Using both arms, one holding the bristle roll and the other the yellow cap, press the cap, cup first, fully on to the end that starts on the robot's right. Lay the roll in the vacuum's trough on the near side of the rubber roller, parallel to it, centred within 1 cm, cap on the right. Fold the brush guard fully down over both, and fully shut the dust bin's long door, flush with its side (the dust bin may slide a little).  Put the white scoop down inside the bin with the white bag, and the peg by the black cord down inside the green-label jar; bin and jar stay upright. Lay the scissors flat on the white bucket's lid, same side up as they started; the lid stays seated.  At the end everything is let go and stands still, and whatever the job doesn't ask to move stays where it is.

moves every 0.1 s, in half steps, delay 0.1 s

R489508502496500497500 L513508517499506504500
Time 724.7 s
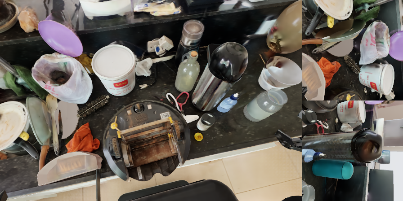C564 R606625298446529579582499557107e597643190 L395628249514560579599498484107e424633153

R477518503493500494500 L524516534498510508500
R458532507489500492492 L550530564495520515491
R445542509486500491492 L569540588493528523491
R431552506482500490487e519472469 L585544602493536525486
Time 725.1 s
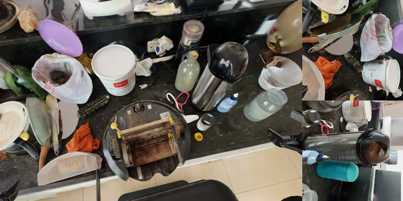C564 R600631300449537578583498555101e598641188 L402634261516564575596508473100e418631158

R425556507482500488491e529468471 L587548604491536525491
R420566500482496486488 L586548606488534526489e399456593
R419566497486496487492 L584548607488534526493e397448619
R419570489492496488489 L580544607486534528491
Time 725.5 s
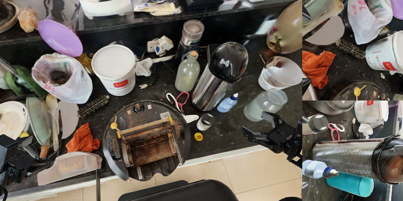C564 R586643302455550574584496554087e601636183 L419644283519572566584523450086e402624175

R418570483496496489492e513458456 L578544606486532528494
R422574471499496496490e514444444 L574538614486532530492
R426576464502494498493 L577540620485532534495e493458699
R438580456503498507491 L575542632484534539492e516454708
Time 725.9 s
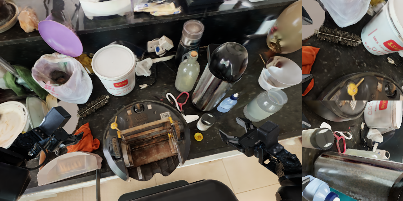C564 R571656299458550575583488555076e602629175 L433653302519581555569529434078e393617205

R440576455505500515494e497450454 L577546641481536543494e539446713
R452570455504502519493e507454467 L548554643480536547491e551436695
R457566450504500521495 L520558641482532549494e561432668
R469548461504502519495 L487544603488520538494e549448608
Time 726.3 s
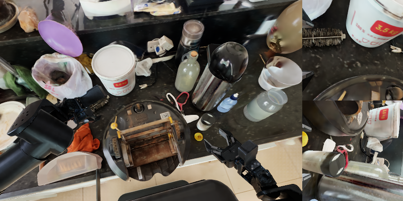C564 R561667292452539579584494554068e601622168 L443664326507591541544533417068e399610233

R480538469503502517500e517484497 L473526562493510523500
R491520486500502508500e529486506 L478512526496502509500
R496516489 L494504507
hold
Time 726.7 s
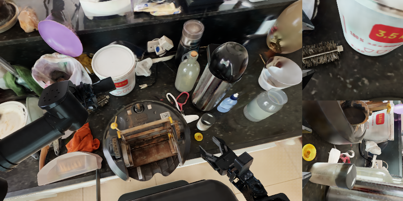C564 R558672288451535580585500553065e601620167 L439668333500593538538535414065e404605244

hold
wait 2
R492508511502504500500 L509516508503502496500
R485518521502508500500 L516534513504504493500
R479528532500508502495e521532537 L521552517501504494495
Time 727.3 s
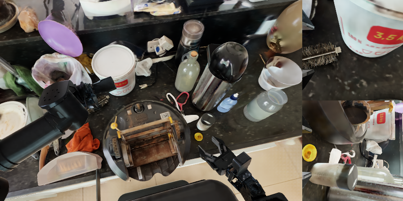C564 R557674290453534581586499550065e602622169 L441670335503592539537536414065e405607245

R478532538500506502495e531536549 L522558521501502496495
R477528532 L520550521
R482522527 L513542517
R492512517500500500460 L506522511500500500460
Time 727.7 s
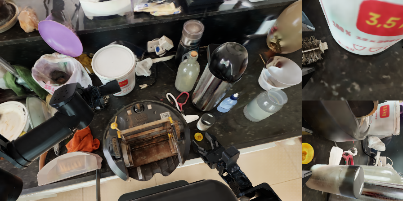C564 R553680296455534582588500548061e604627175 L444680340505592540537535414061e409611246

R499504506500500500460e514502513 L504510503500500500460
R502502502500500498460e515496507 L500504500500500500460
R500502500500500498466 L500504498500500500465
R500502498500500500466 L500504498500500500467
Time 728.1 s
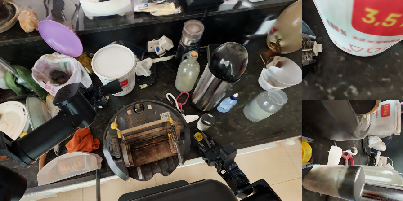C564 R553680297455534583588500548035e605629177 L445681340505592540537535414033e410612247

R500502498500500500466 L500504498500500500467
L500504498500500500467
L500504498
L500504498
L501504496
L501504496
L501504496
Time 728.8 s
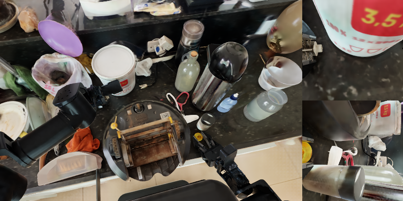C564 R553680297455534583588500548035e605629176 L445681340505591541537536414033e411613247

L499502496
L498502498
L498502498
L500502498
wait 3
L509496494498494500490
L521488488498490500490
L551488480500484500490
L574490477502476500490
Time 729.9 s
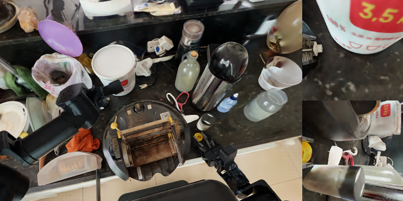C564 R553680297455534583588500548035e605629176 L448681337500592538544534417033e413614248

L569498484504484499490
L547506491505490497490
L515504497502494498518
L511502498500500498518
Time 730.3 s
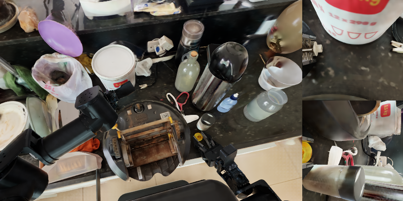C564 R553680297455534583588500548035e605629176 L457681334497591540552536422034e420619250

L504500499500500500515
L504498501500500500505
L504498501
L504498501
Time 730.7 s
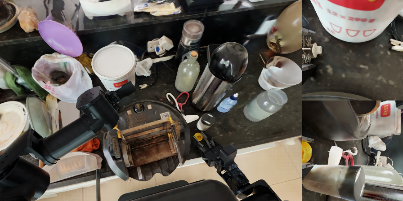C564 R553680297455534583588500548035e605629176 L457681334497592540552536422049e418620248

L504498501
L489494492502502490500
L475490483506504481500
L447490472510504471500
L438490466514506464500
L437494470512502470500
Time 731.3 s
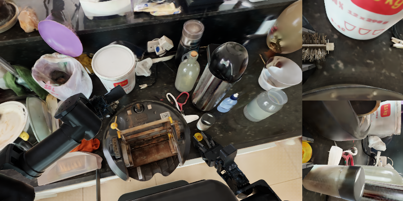C564 R553680297455534583588500548035e605629176 L451681328519588544554528421050e408622237

L450500477511502478500
L475498491508502489460
L484498499502498498460
L495498505502498502462
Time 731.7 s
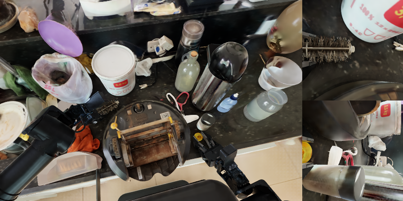C564 R553680297455534583588500548035e605629176 L445681324528584547556525421033e401622225

L495498505502498502468
L493498505502498502468
L493498505502498500469
L495498505
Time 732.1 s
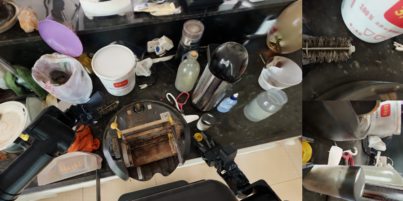C564 R553680297455534583588500548035e605629176 L445681324528584547556525421032e401622225

L495498503
L498498502
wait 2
R500486498 L493480492
R503474495 L491462486
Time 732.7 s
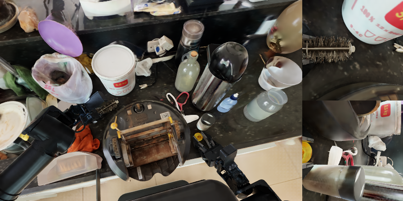C564 R553680296455535582588500548035e606628176 L444681324527584547557525422032e400621224

R501452496502496500490 L508428489508514510490
R496436501504492499490e534474503 L527406496516526522490
R487424503505488497490e541474511 L548394504524536530490
R483418505505484497490 L558394506526542534490
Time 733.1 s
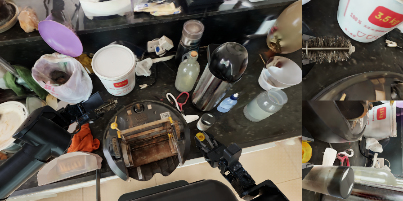C564 R553671295452536580586499551035e610624176 L447665322522583551540539417032e396614225

R473408511507478497490 L566394506527546538490
R468404516507472495490 L566392508528548541490
R461400520509468494490 L573392505530550543490e500446539
R456400525510468492490 L574390507532550543490e504448540
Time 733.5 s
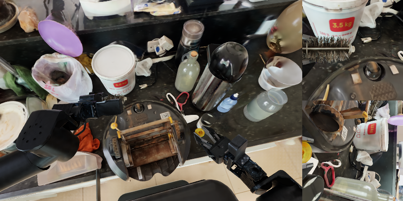C564 R547656296440537570575497566035e618622184 L459645323516578560498561421032e395603232

R449404530510466492490 L580396500530552543490
R444404533510462492490 L575398501530550543490
R436414540510460492490 L576402498532548543490
R429420546512460490490 L577404492533548546490
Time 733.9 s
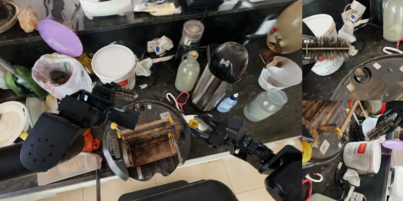C564 R536642301426541553555494583035e626626207 L474625324515569571452568444032e397592239

R426436550510462490490 L579414484533548546490
R426444550508462489490 L579418482536546544490e517458526
R433454545506466491490 L579426474538544545490e519464526
R442458543508472491490 L582434468538544545490
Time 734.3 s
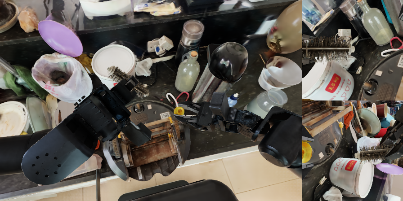C564 R522634309418547532532490594035e628625238 L489609320519555581419555482032e400582245

R453466531506478493490 L583440464538542545490
R463470523505482497490 L583442462538542545490
R479476514506490499490 L581470466536540542490
R491482506 L577492473535538540490
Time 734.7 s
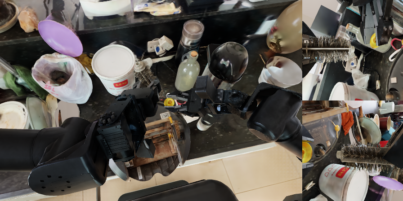C564 R516631314416550523520488597035e625622253 L506599314529540587406527519032e405575250

R494488499 L550526484515522524490
R496492497 L523538499505506507490e515532517
R496492497 L508530500e506534509
R496494497 L505516497
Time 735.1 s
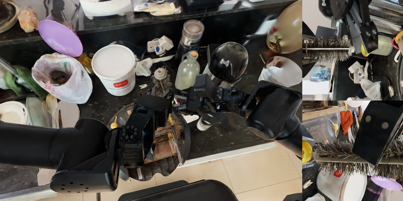C564 R515631314416549524520487597035e624622254 L512605312533537587406515530032e409575254

R498496500 L502498498
R500496500 L502496498
L503496496
L503496496
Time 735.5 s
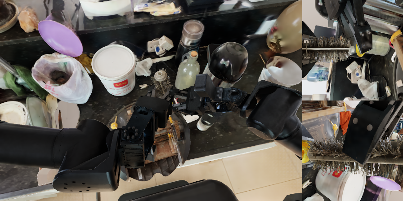C564 R515630314416549524520487597035e624622254 L512605312533537587406515530032e409577255

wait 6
L504512501
L506524499
L504530501
L502526502
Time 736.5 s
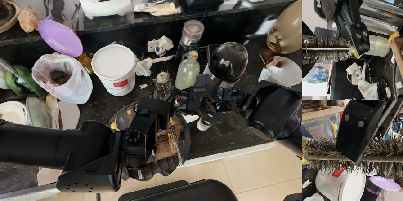C564 R515630314416549524519487597035e624622254 L513608312534536587406515531032e410578255

L502520502
L502522502
L502516502
L500512502
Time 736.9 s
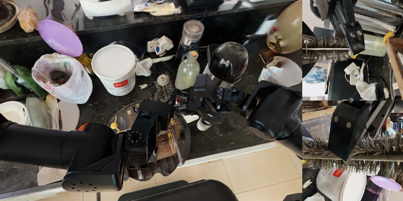C564 R515630314416549524520487597035e624622254 L514610312534536587406515530032e411580256

L500506500
L500506500
L500506500
L500506500
L500504500
L500504500
L500504500
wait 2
R498498500500500500524 L498500500
R498498500500500500524 L498496500
R500498500500500500521 L498494500
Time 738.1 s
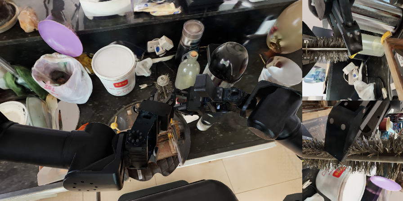C564 R514629314416548523519486597052e624622254 L514611312534537586406515530032e411580256

R504506503498502500506 L498488502
R523496497 L494466499
R540484492 L491446496
R559478494495516495500 L474432486488500487490
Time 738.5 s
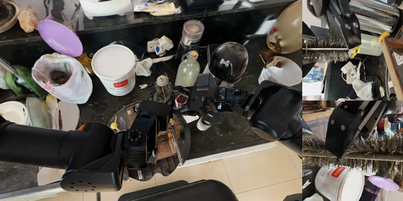C564 R518627313415548523520487597058e625622253 L513608311533539586406515530032e408578253

R566478497489532492500 L461432473472500478490
R522506523486552489500 L447448469462500467490
R474534548482566486500 L444472464453500462490
R425556558482564488500e332582608 L445498462447490460490e444530425
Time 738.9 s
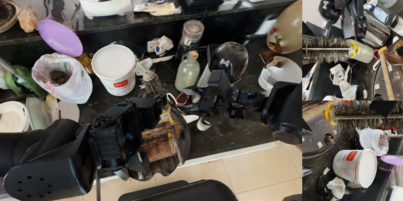C564 R526629316430557543549495587058e620625255 L504602303545556569413544521032e398575242

R400574575483570484500e344548602 L453508460447484460490e458540438
R388604587476576479500e343532598 L469524453445480460490
R379626597468580475500e328526591 L473528453446474464490
R383642602463582474500e314522578 L482536449448470467490
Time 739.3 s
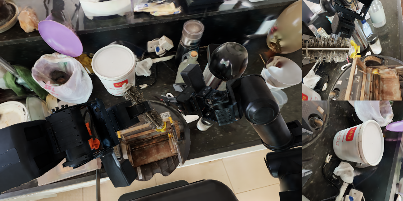C564 R514639330450563560577501564058e598633267 L497608293554568550429569484032e390581230

R388644597460576475500e313510565 L486538450448468467490
R400624579465560482500e337494548 L491544445447466469490e488540469
R422588570473546492500 L493546447449462471490e493540474
R456556556482534496500 L501552447449462471490
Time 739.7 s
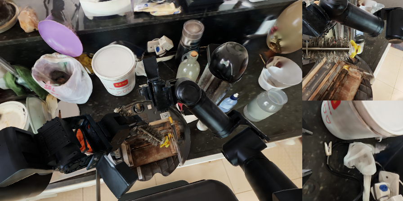C564 R497664349488581557598500520058e571634276 L495618282560571536457567439032e388588224

R468538536486522497500 L500554453448460473490
R484518519494510499500e483474521 L505558458449458479490
R493504505e510480519 L509562467450454483490
R507500506 L522572482455452493490
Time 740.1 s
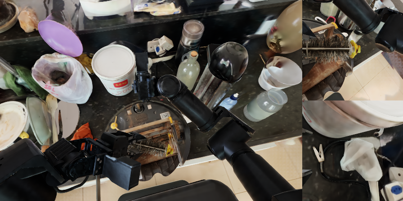C564 R492669354493585553599501511058e562630280 L496631273562574527492540409032e392598227

R505500503 L527582498457448501490
L537588510468454506490
Re514486513 L539596516478458510490
Re517482516 L529582506494476507490
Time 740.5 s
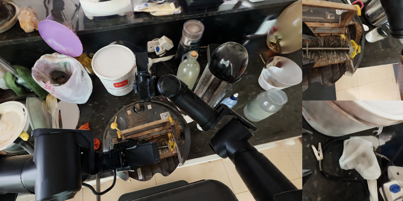C564 R492669353493585553599502511058e563629281 L502649274550582528523518404032e406615240

R505498505 L509574508509486508490e508520491
L504540493e488500489
L495508495
L499494506
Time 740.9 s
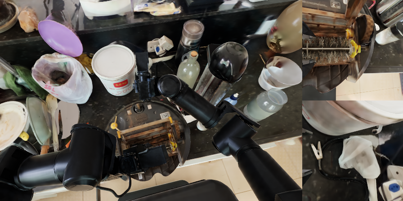C564 R493669354494584554599500511058e565628282 L503659274545583533528522406032e410620241

L499494506
L499494506
L499494506
L499496504
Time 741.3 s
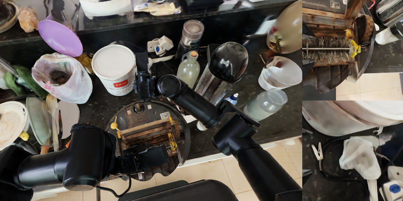C564 R493669354494584553599500511058e565627282 L503659274545583533528522406032e410620241

L497498504
hold
hold
hold
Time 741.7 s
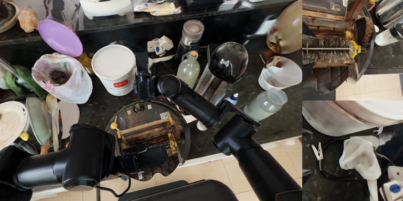C564 R493669354494584553599500511058e565627283 L503659275545583534528523407032e410620241

hold
R500512508500494500500 L500512500
R499526514500488500500 L502524500
R504538521500484498495 L501536494
R501544525500482498495 L499540494e480478496
R501536523501486496500 L499536494e480472500
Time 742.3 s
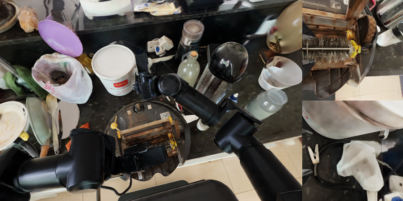C564 R491676358486584552597502523054e566625284 L504664275546582534528522407032e408619240

R501528516501488496500 L492532500
R497522514500488498500e499480514 L496526499
R498522512500490498500e499480512 L498524498
R504510511 L498516498
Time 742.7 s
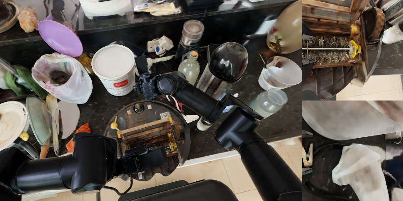C564 R491681360483584551595501531054e565622286 L503668275545582534528523407032e406617239

R505502505 L499510496e495490503
R502500502500500500460 L498504498500500500519e495490503
R502502500500500500460 L495502503502500502519
R502502500500500500460 L498502502500500502516
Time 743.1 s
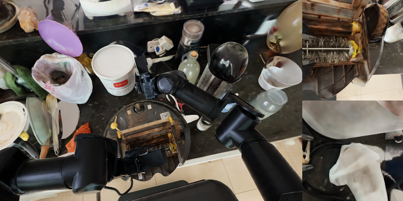C564 R491681361483584552595500531032e565621287 L503669275545582534528523407045e406616239

R502502500500500500469 L500502500500500500505
R502502500500500500469
R500502500500500500469
hold
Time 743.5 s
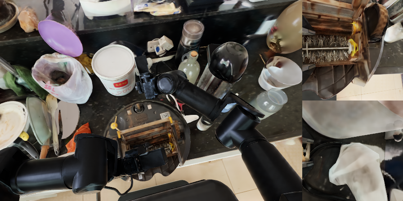C564 R491681361483584552595500531032e566621287 L503670275546582534528523407049e406616239

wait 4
R504480493502502500490 L493482496
R507462487504502501490 L486464491
R521436466509504504490 L478432489
R540422447511504504490 L473412490504502499500
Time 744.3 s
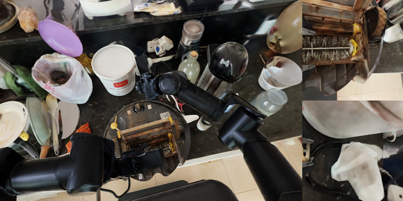C564 R494674358485582555596499529032e572623285 L500663272545583532528521406049e403612239

R560422429511504508490 L475394521514502493476e462428494
R575422424512506509490 L475386540517502489476e456420485
R591428425510508510490 L474388566519504488465
R597434426506508511490 L478396585522506484477
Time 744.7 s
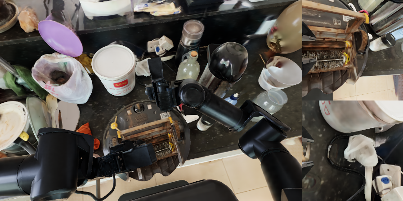C564 R508659342482577561597503525032e591627277 L495642279552576539527528408019e396601235

R608438433502508511490 L474432603518506483481
R612442436500508510490 L471466617512506482492
R621446441493508505490 L481524572505502487500
R624454442486508499490 L493568525499500494500e501546476
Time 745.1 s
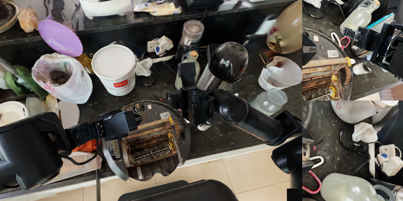C564 R529647328479578559597511520032e614621266 L491632301562564546528537411000e392598228

R631456452481510494490 L513558460493504496500e501540476
R632460454475510491490e607360447 L525526421491502496500
R639462472476512489490e593330444 L529506410491502496500
R646462484479514485490 L529508408489502496500
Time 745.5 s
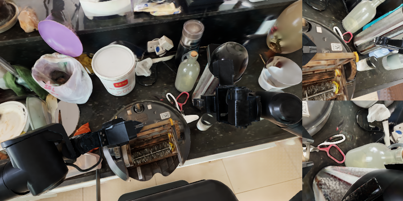C564 R554639318485588545599511511032e633597255 L494640289563565542528531409000e391603224

R647464500481516486490 L528524414488502498500
R651468513481518484490 L527540418488504498500
R650470523483520484490 L523556427487504495500e504538472
R643470530486522487490e487416475 L522568435487502495500e507542469
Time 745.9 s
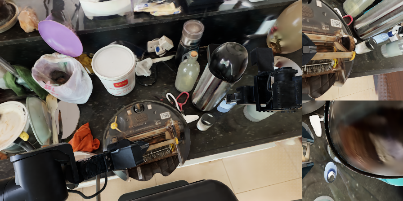C564 R583634319496595532600504499032e639566245 L498647275565566538528525408000e391607220

R635474530489520492490e487438483 L518564451486502497500
R632482524491518492490 L514556464488502498500
R627494516495516497490 L508540481493502496500
R620498515496512499490 L506532483492502498500
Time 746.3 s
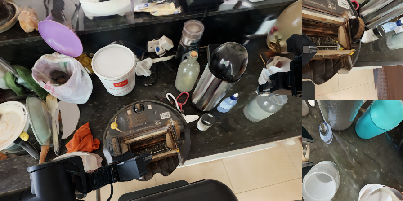C564 R610631324503597525599500487032e638556243 L501658268566567534528520406000e392612216

R590496511498510500490 L502516490
R562498509500508502490 L501508494
R528500504 L492490490
R506498501e498494500 L482472486
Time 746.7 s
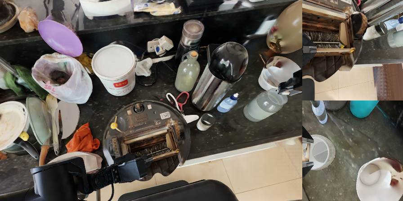C564 R625631325505597524598499481032e638556242 L500659267567567532528517406000e391611215

R496498501e498492500 L478456489
L478454489
L487472495
R498498502 L498490500
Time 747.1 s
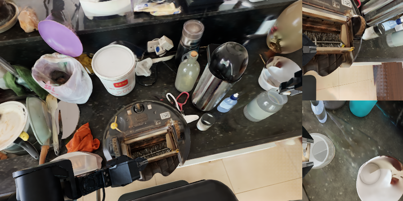C564 R624631325504597523598500481032e638556242 L496651265566568533529518406000e388606212

L502498498
L503498496
L503498496
L503498496
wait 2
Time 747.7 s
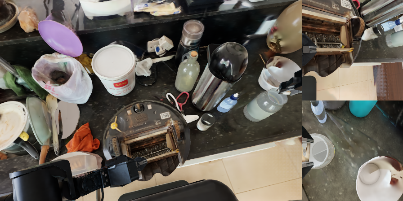C564 R624630325504597524598500481032e638557242 L496651265566567532528517406000e387603208

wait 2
R499512504 L486502489503504496527
R496526509 L472504478507508495527
R495538505 L440532453513508497540
R498542502 L423546437519508496540
R498538498 L412580420517498518540
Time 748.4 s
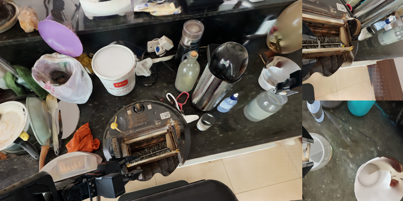C564 R624636327505597524598500481032e638559243 L487652259572558537522531408048e384593194

R496534497 L414596425519486535540
R498518498500500500514 L429588430515484538540
R498508498500500500507 L425592437506482540531
R500502500500500500505 L416558454502488521517
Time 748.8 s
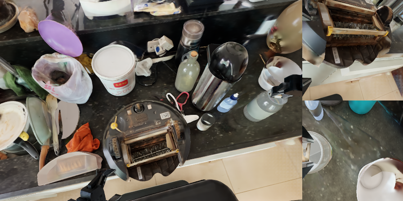C564 R624640327505597524598500482039e639561244 L469670249548569554519551416100e385579181

L403528463495496503506
R500482498 L377512493497498505500
R500464498 L376500515e513424497
R482442496503506496500 L385492541e509450508
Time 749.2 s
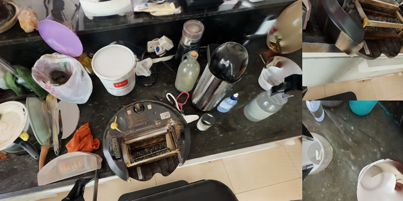C564 R623637327504597524598500482039e638559243 L450672245548570553520550416106e387569177

R459434489503514495500 L395492552
R423456476508522491506 L412488569
R396482470511528488506 L423486584
R378508456512530490508e494480491 L454486572502500500500
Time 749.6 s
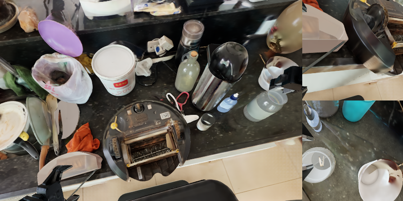C564 R609628324515595528593496464043e637553241 L432670258547572552520549415106e387565178

R376518458516530493505e501512516 L474490556
R375534453517530495505 L488496530
R371546454521528498500 L493498513
R367560454515532507505
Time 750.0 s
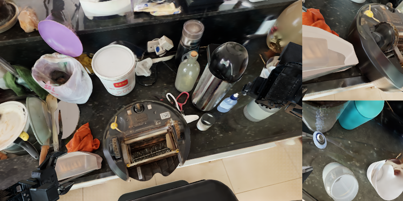C564 R587630319530587540582499442049e635555247 L429669264547571552520549415106e386568179

R365578451509538516500e382470682
R358590458501550523500e346482707
R331612456493554531500e332552716
R322628461482560545500e359630685
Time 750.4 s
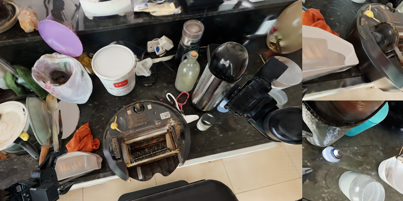C564 R572636317530587538565510425052e626561267 L429669265547571552520549415106e386569179

R318640460473564560500e386690644
R339652466469564561500e417718595
R365658472467562559500e438728552
R411644475473546543500e463692519
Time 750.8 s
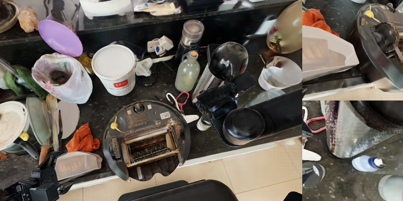C564 R550652317514595526541518411052e613578283 L429669265547571552520549415106e386569179

R454624478478530526500e483646494
R488578481486514509500e494580489
R501532486494504501500
R498506498
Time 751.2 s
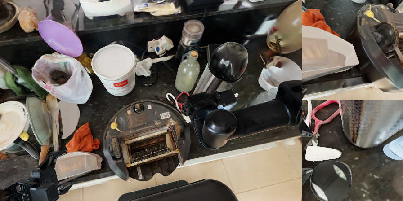C564 R545667314506598516527514405052e610597285 L429669265547571552520549415106e386569179

hold
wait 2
R500520502493508503500 L500504500492500498500
R499538506489514506500 L500508500484500497500
R501554504489512504500 L499510504477500495500
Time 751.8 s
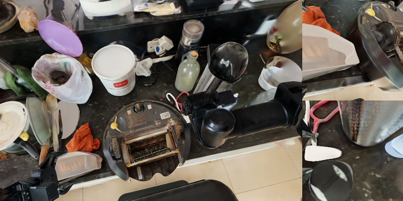C564 R544670315505599512522511403052e609601284 L429670264548574548520544412106e386570180

R504560503492510500500e493554484 L499512504471500494500
R504554499493506496500e490546488 L500512508471500494500
R504550493493502496500 L500514508469500493500
R501526496 L500510508477500493500
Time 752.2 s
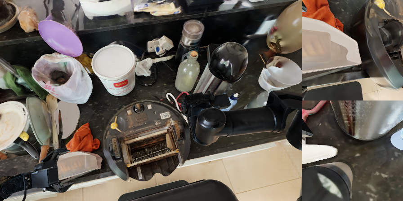C564 R545681316506599508518507402052e608608282 L429674264552581528522519404106e385575183

R500508498 L500506510485500495500
R500502500500500500460 L499504504492500498463
R500502500500500500460 L499500504500500500463
R500500500500500500460 L498500500500500500472
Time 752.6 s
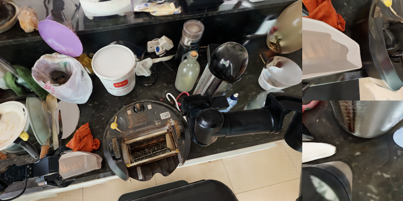C564 R545682316507599508518506402033e607609282 L429674265554581523522512403089e384579185

R500500500500500500468 L498498500500500500482
R500500500500500500468 L500498500500500500482
R500500500500500500468 L502498500500500500482
hold
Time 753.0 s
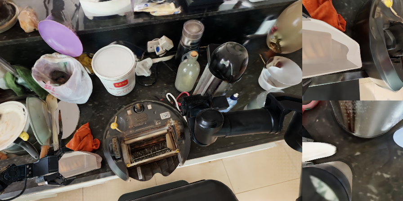C564 R545682316507599508518506402033e607609282 L428674265553581523523512403089e384579185

hold
hold
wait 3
R500480500 L500500500500500500514
R500458502 L500500500500500500513
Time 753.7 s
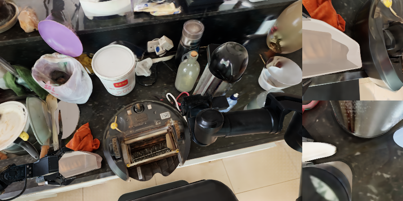C564 R545681315507600507518506402033e607607282 L429674265554581523522512403090e384579185

R499426504504494499490 L500498500500500500516
R498404502509488498490 L498496498500500500508
R487396495523468497490 L498484498
R479398485533452497490 L498474500
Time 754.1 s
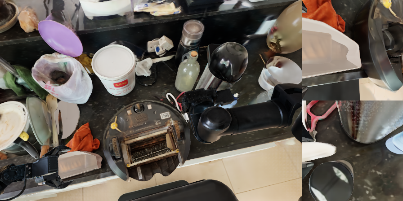C564 R543664315507599515530513405033e609597284 L429673265554581523523512403106e384577184

R475410472534442495490 L498458502
R475416472536440493490e516406499 L497444504
R473428472536440493490e511406498 L503432515502508500500
R466428477537438491490 L511426525502514498500
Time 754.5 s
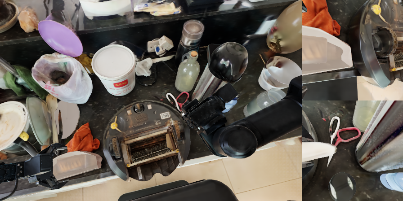C564 R536648309497591541567532433033e612583285 L429662266555581521520512403106e384575183

R459446479535438489490 L531430545505520495489
R454460484533438487490 L547436561508526493489
R446480487532438484490 L560446574509530494483
R438490493530438484490 L565452581510532492489
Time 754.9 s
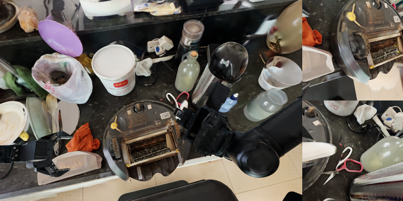C564 R525639305480579558591537480033e611571285 L437649276560579512502514401093e384583190

R431508498529438479490 L573452583508536489484
R425514505529438479490 L572454585508536491489
R423524504527438477490 L576454585508534493483e547610626
R423522508529440478490 L577454583505534495488e560584633
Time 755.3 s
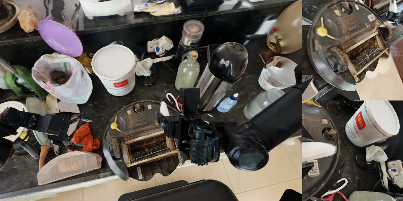C564 R509642304463571560592522531033e602564289 L451641291565576498476518405075e389604211

R423524506527438477490e435474519 L579456580505536495482
R423524504527436477490e436474515 L578460578505536497487
R427518507527440479490 L575480561504528499486
R429518506524442481490 L570496545504522501492
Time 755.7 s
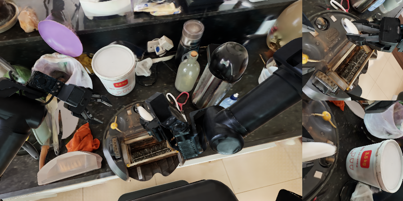C564 R493647304447567552569499572033e589558292 L467634305564575485455521414055e400613234

R450514506517458485490 L557520518500514500494e527488545
R468510506513474488490 L551534502500508500500e512488523
R485504503508488493490 L534542493
R495500503 L533540490
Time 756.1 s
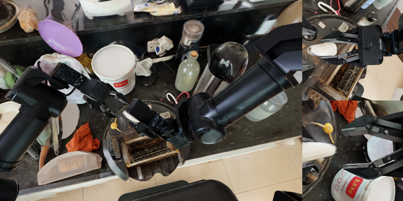C564 R485649305442567545551487585033e579554293 L477639308563576481449522417049e406613242

L531536490
L527534489
L516520491e500498502
L507510495e496492501
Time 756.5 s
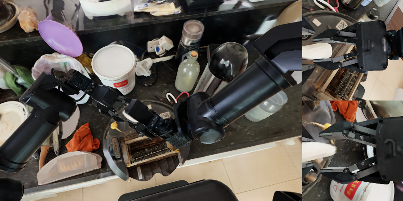C564 R485649305442567546551486585033e579553293 L482645306563575480448522417049e407614242

hold
hold
hold
hold
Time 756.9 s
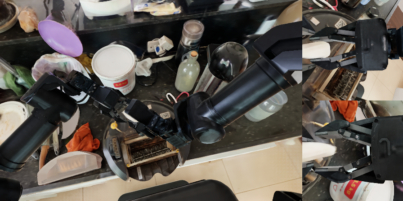C564 R485649305442567546551486585033e579553293 L482645306563575480448521417049e407613242

L500502500500500500460
L500502500500500500460
L500502500500500500463
L502500500500500500475
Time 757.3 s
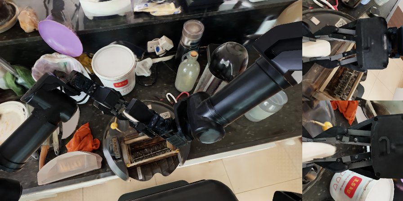C564 R486649305442567546551486585033e579553293 L482645306563575480448521417026e407613242

L500500500500500500475
L500500500500500500475
R500498498500498502518
R501498496500498502518
R501498496500500500516
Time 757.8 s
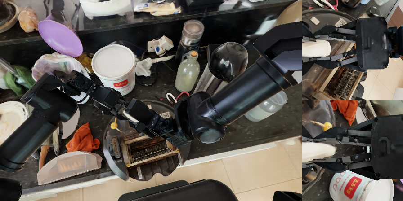C564 R485649305441567545550486585045e579553292 L482645306563575480448521417026e407613242

R504496501500502500505
R516482493 L489486504
R528472485 L478472508e487472503
R557462493498520502494 L448450522502496502490e479456504
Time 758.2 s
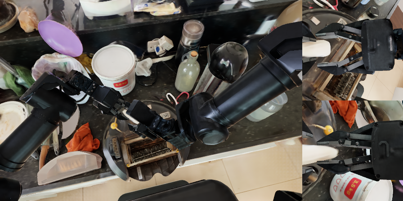C564 R488646302441567545550487585050e583552291 L481643306563575479448521417026e406611242

R583456505493538503494 L421438535502492509490
R583478534491554506491 L403444551505484515490
R575502561490566508494 L397454562508476520490
R570524564487570505493e530556512 L390466567507472526490
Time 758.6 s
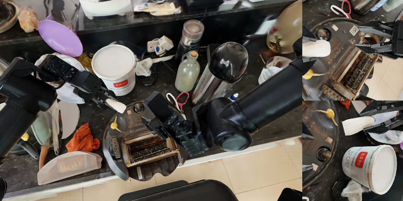C564 R504641309459568560579494561041e593553289 L462633316557581488455519413026e402603243

R568530565487570505500e519560514 L390470569506470528490
R562530566486568507495 L392474567506468530490
R564532566487568505500 L390474565506468532490e499444514
R563530568489570504500 L393474563508468532490e505442517
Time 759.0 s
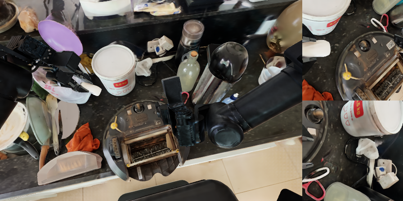C564 R517647323489573567599501515035e595562291 L439628330539592502472514405026e402594246

R563532568489570506500 L388472566507466534490
R560536566489568506500 L390476565507466536490
R560538566489570506500 L393480563507466536490
R550556555491562504493 L398490558507466534490
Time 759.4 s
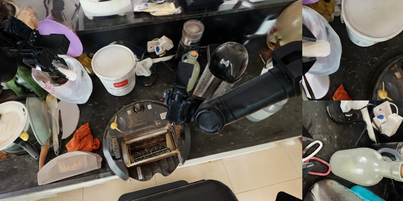C564 R531653337519579558593504463035e592571294 L415624343510598514492515401026e406586251

R543574548495554503493e453544519 L401500555507466534490
R525574526496530501495e456532513 L429506538503476525490
R505558513500506498500 L456508525501484516490
R504534503 L479504512502492509490
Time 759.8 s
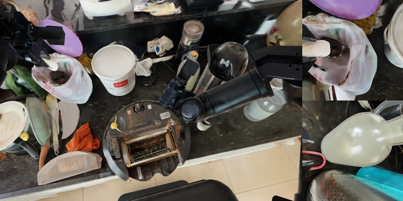C564 R535665344530581551582506443029e586577297 L400625352488598518507518402026e411582257

R507516497 L495500503
R504502501
hold
R504502501
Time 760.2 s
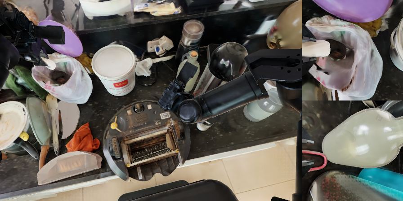C564 R536667344531580551582505443029e584580297 L399625352487598518508519402026e413583258

R504502501
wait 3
R502508502 L497516504
R503518507 L496534507502500500490
R502526509498498500500 L498572510502500500490
R503528507 L498598510
R504532509498500500495 L496618507
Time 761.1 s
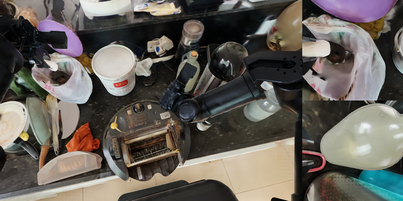C564 R536671346531581551582505443029e584582297 L398636355487597521508522403026e415586259

R504536509498500498495e485514503 L494620507
R505530507e487512501 L495608503
R501522506 L498594502
R503520505 L500566502
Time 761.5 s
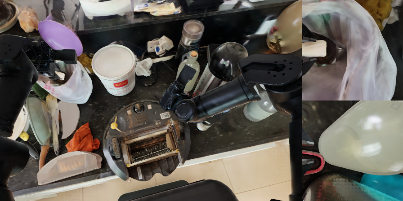C564 R537677348532580550582503443024e582585297 L396657357487597521507522403026e422593263

R501520504 L500548498e545514520
R501520504 L500524498500498500515e519508508
R502520502 L500512498500498500515e502506500
R502512500500498500476 L496498499499500504513
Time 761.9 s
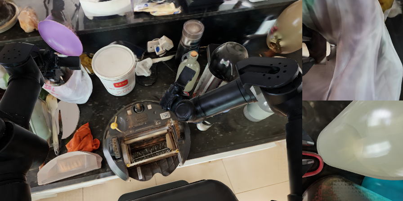C564 R538681349532580550582504443024e581587297 L396663357487597520508521403036e428595265

R500504500498498500476 L500492500
R498502498498500502487 L503484496
R498502498500500502494 L503476496
R500502498500500500494 L502484498e486504491
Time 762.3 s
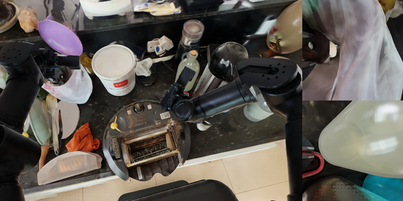C564 R538681349531581550582504443007e581587297 L396660357486597520508521403040e425595264

R500502498500500500494 L504494501
L512506501
L507506497
L504504499
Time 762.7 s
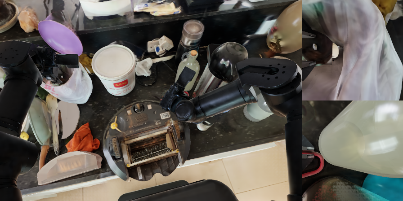C564 R538681349531581550582504443007e581587297 L396659357486597521508522403040e423595263

L502504498
L502502498
hold
hold
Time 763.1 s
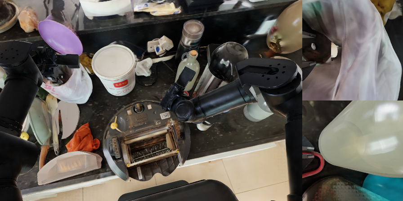C564 R538681349531581550582504443007e582587297 L397659357486597520508522403040e423595263

hold
hold
R506488491500494500494 L500486498
R513474484500488500494 L503470496
R506442491500488500494 L505434497
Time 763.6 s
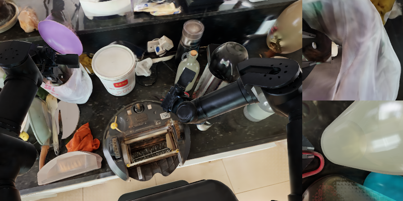C564 R539680346529581551585502447007e584584297 L397657356486597519509521403040e420594261

R491412504502488502494 L507406495
R458396504503468505494 L508386491
R438394495501452506494 L508382483
R424396490500442508494 L506396454512502502500
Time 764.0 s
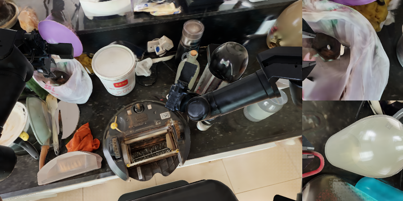C564 R533665342516583553595502468007e591573294 L398638352486597519509520402040e410590254

R418394491502436509494 L505412427518502504500
R409394497504434509494 L504442411516502503500
R401394504506432509494e512448482 L506458411515502505500
R393400523512438511494e489460492 L506476432509502504500
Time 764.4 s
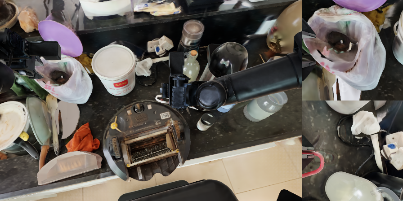C564 R514648338484584552598508518007e594561291 L398624336484594530509532406040e396588240

R390408536516444513494 L504484454506502501500
R385424543518448512494 L505492478
R383434549518452510494 L501498494
R383450549515452507494
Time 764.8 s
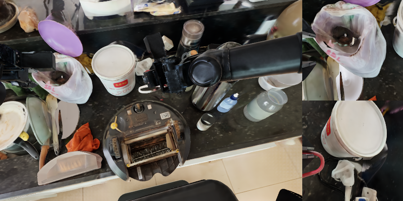C564 R491634345456577547582512556007e586556292 L399621331484593533508534406040e391588232

R383460549513452505494
R385470550512454502494
R386474546512454502494
R389478544512454501494 Le496488497
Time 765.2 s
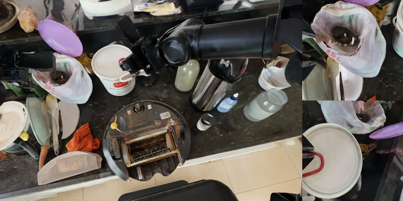C564 R468629354439572533556509583007e566557294 L399622331484593533508534406040e391588232

R393482543512456501494 Le496486497
R417486536510468500494e399554493 L496494499
R441492527506478499494e431572498
R465492511501490504494
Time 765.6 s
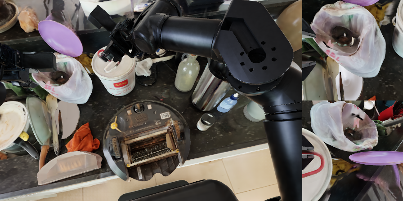C564 R452627361434572521531501595007e547564293 L399621331484593533508534406040e391587232

R480494498496502507494
R496494501
R499490506
R499488506
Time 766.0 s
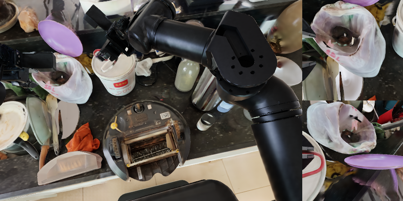C564 R450627361432571520532504595007e545569293 L399621331484593533508534406040e391586231

R498490502
R498492502
R500494502
R500496502
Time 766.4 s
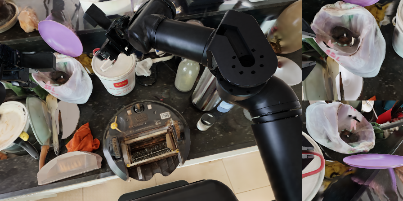C564 R450626361432571520532504595007e544568293 L399621331484593533508534406040e391586231

hold
hold
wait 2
R500514498
R499530496
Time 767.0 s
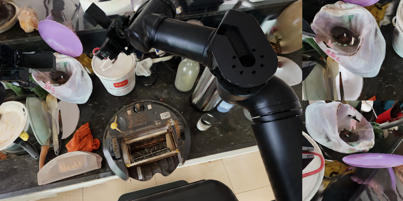C564 R450626361432570521532503595007e545569293 L399621331484593533508534406040e391586231

R499538496
R503538496
R502534498
R502530498
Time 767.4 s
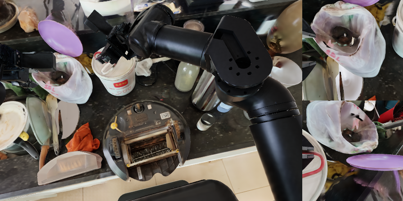C564 R449633360432570520532503595007e545572294 L399621331484593533508534406040e391586231

R502520500498500500514
R502510500498500500514e504516503
R502506500500500500512e504512503
R497504495
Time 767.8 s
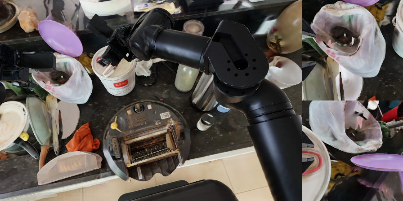C564 R449634360432570520532503595019e545574294 L399621331484593533508534406040e391586231

R502506498
R502504500
hold
hold
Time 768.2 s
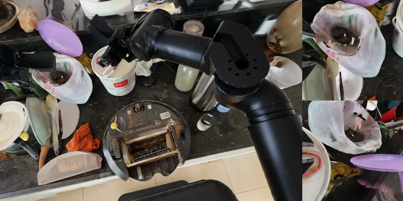C564 R450635360432570520532504595020e547573295 L399621331484593533508534406040e391586231

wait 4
R505482497
R511464496
R540436494
R568422490
R590416490
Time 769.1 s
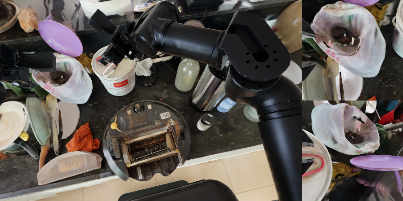C564 R457626358432571520532504595020e555567295 L399621331484593533508534406040e391586231

R597418486
R576438489
R552454495e558486496
R524478493e527498498
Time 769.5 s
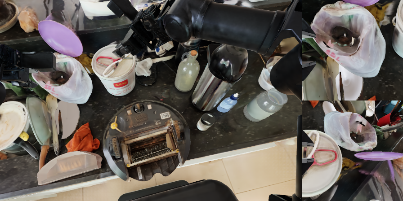C564 R472614356432571520532503595020e571560295 L399621331484593533508534406040e391586231

R507492497
hold
hold
hold
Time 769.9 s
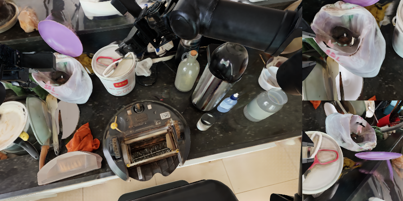C564 R473612356432570520532504595020e574560295 L399621331484593533508534406040e391586231

hold
hold
hold
hold
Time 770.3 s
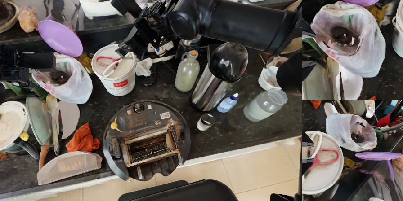C564 R473613355432570520532504595020e574560295 L399621331484593533508534406040e391586231

hold
hold
hold
hold
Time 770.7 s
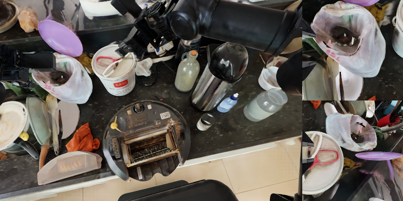C564 R473613355432570520532504595020e574560295 L399621331484593533508534406040e391586231

hold
hold
hold
hold
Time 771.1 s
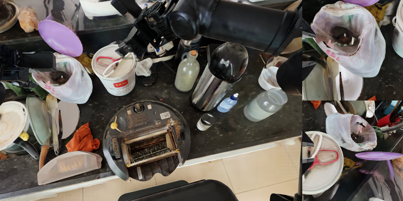C564 R473613355432570520532504595020e574560295 L399621331484593533508534406040e391586231

done
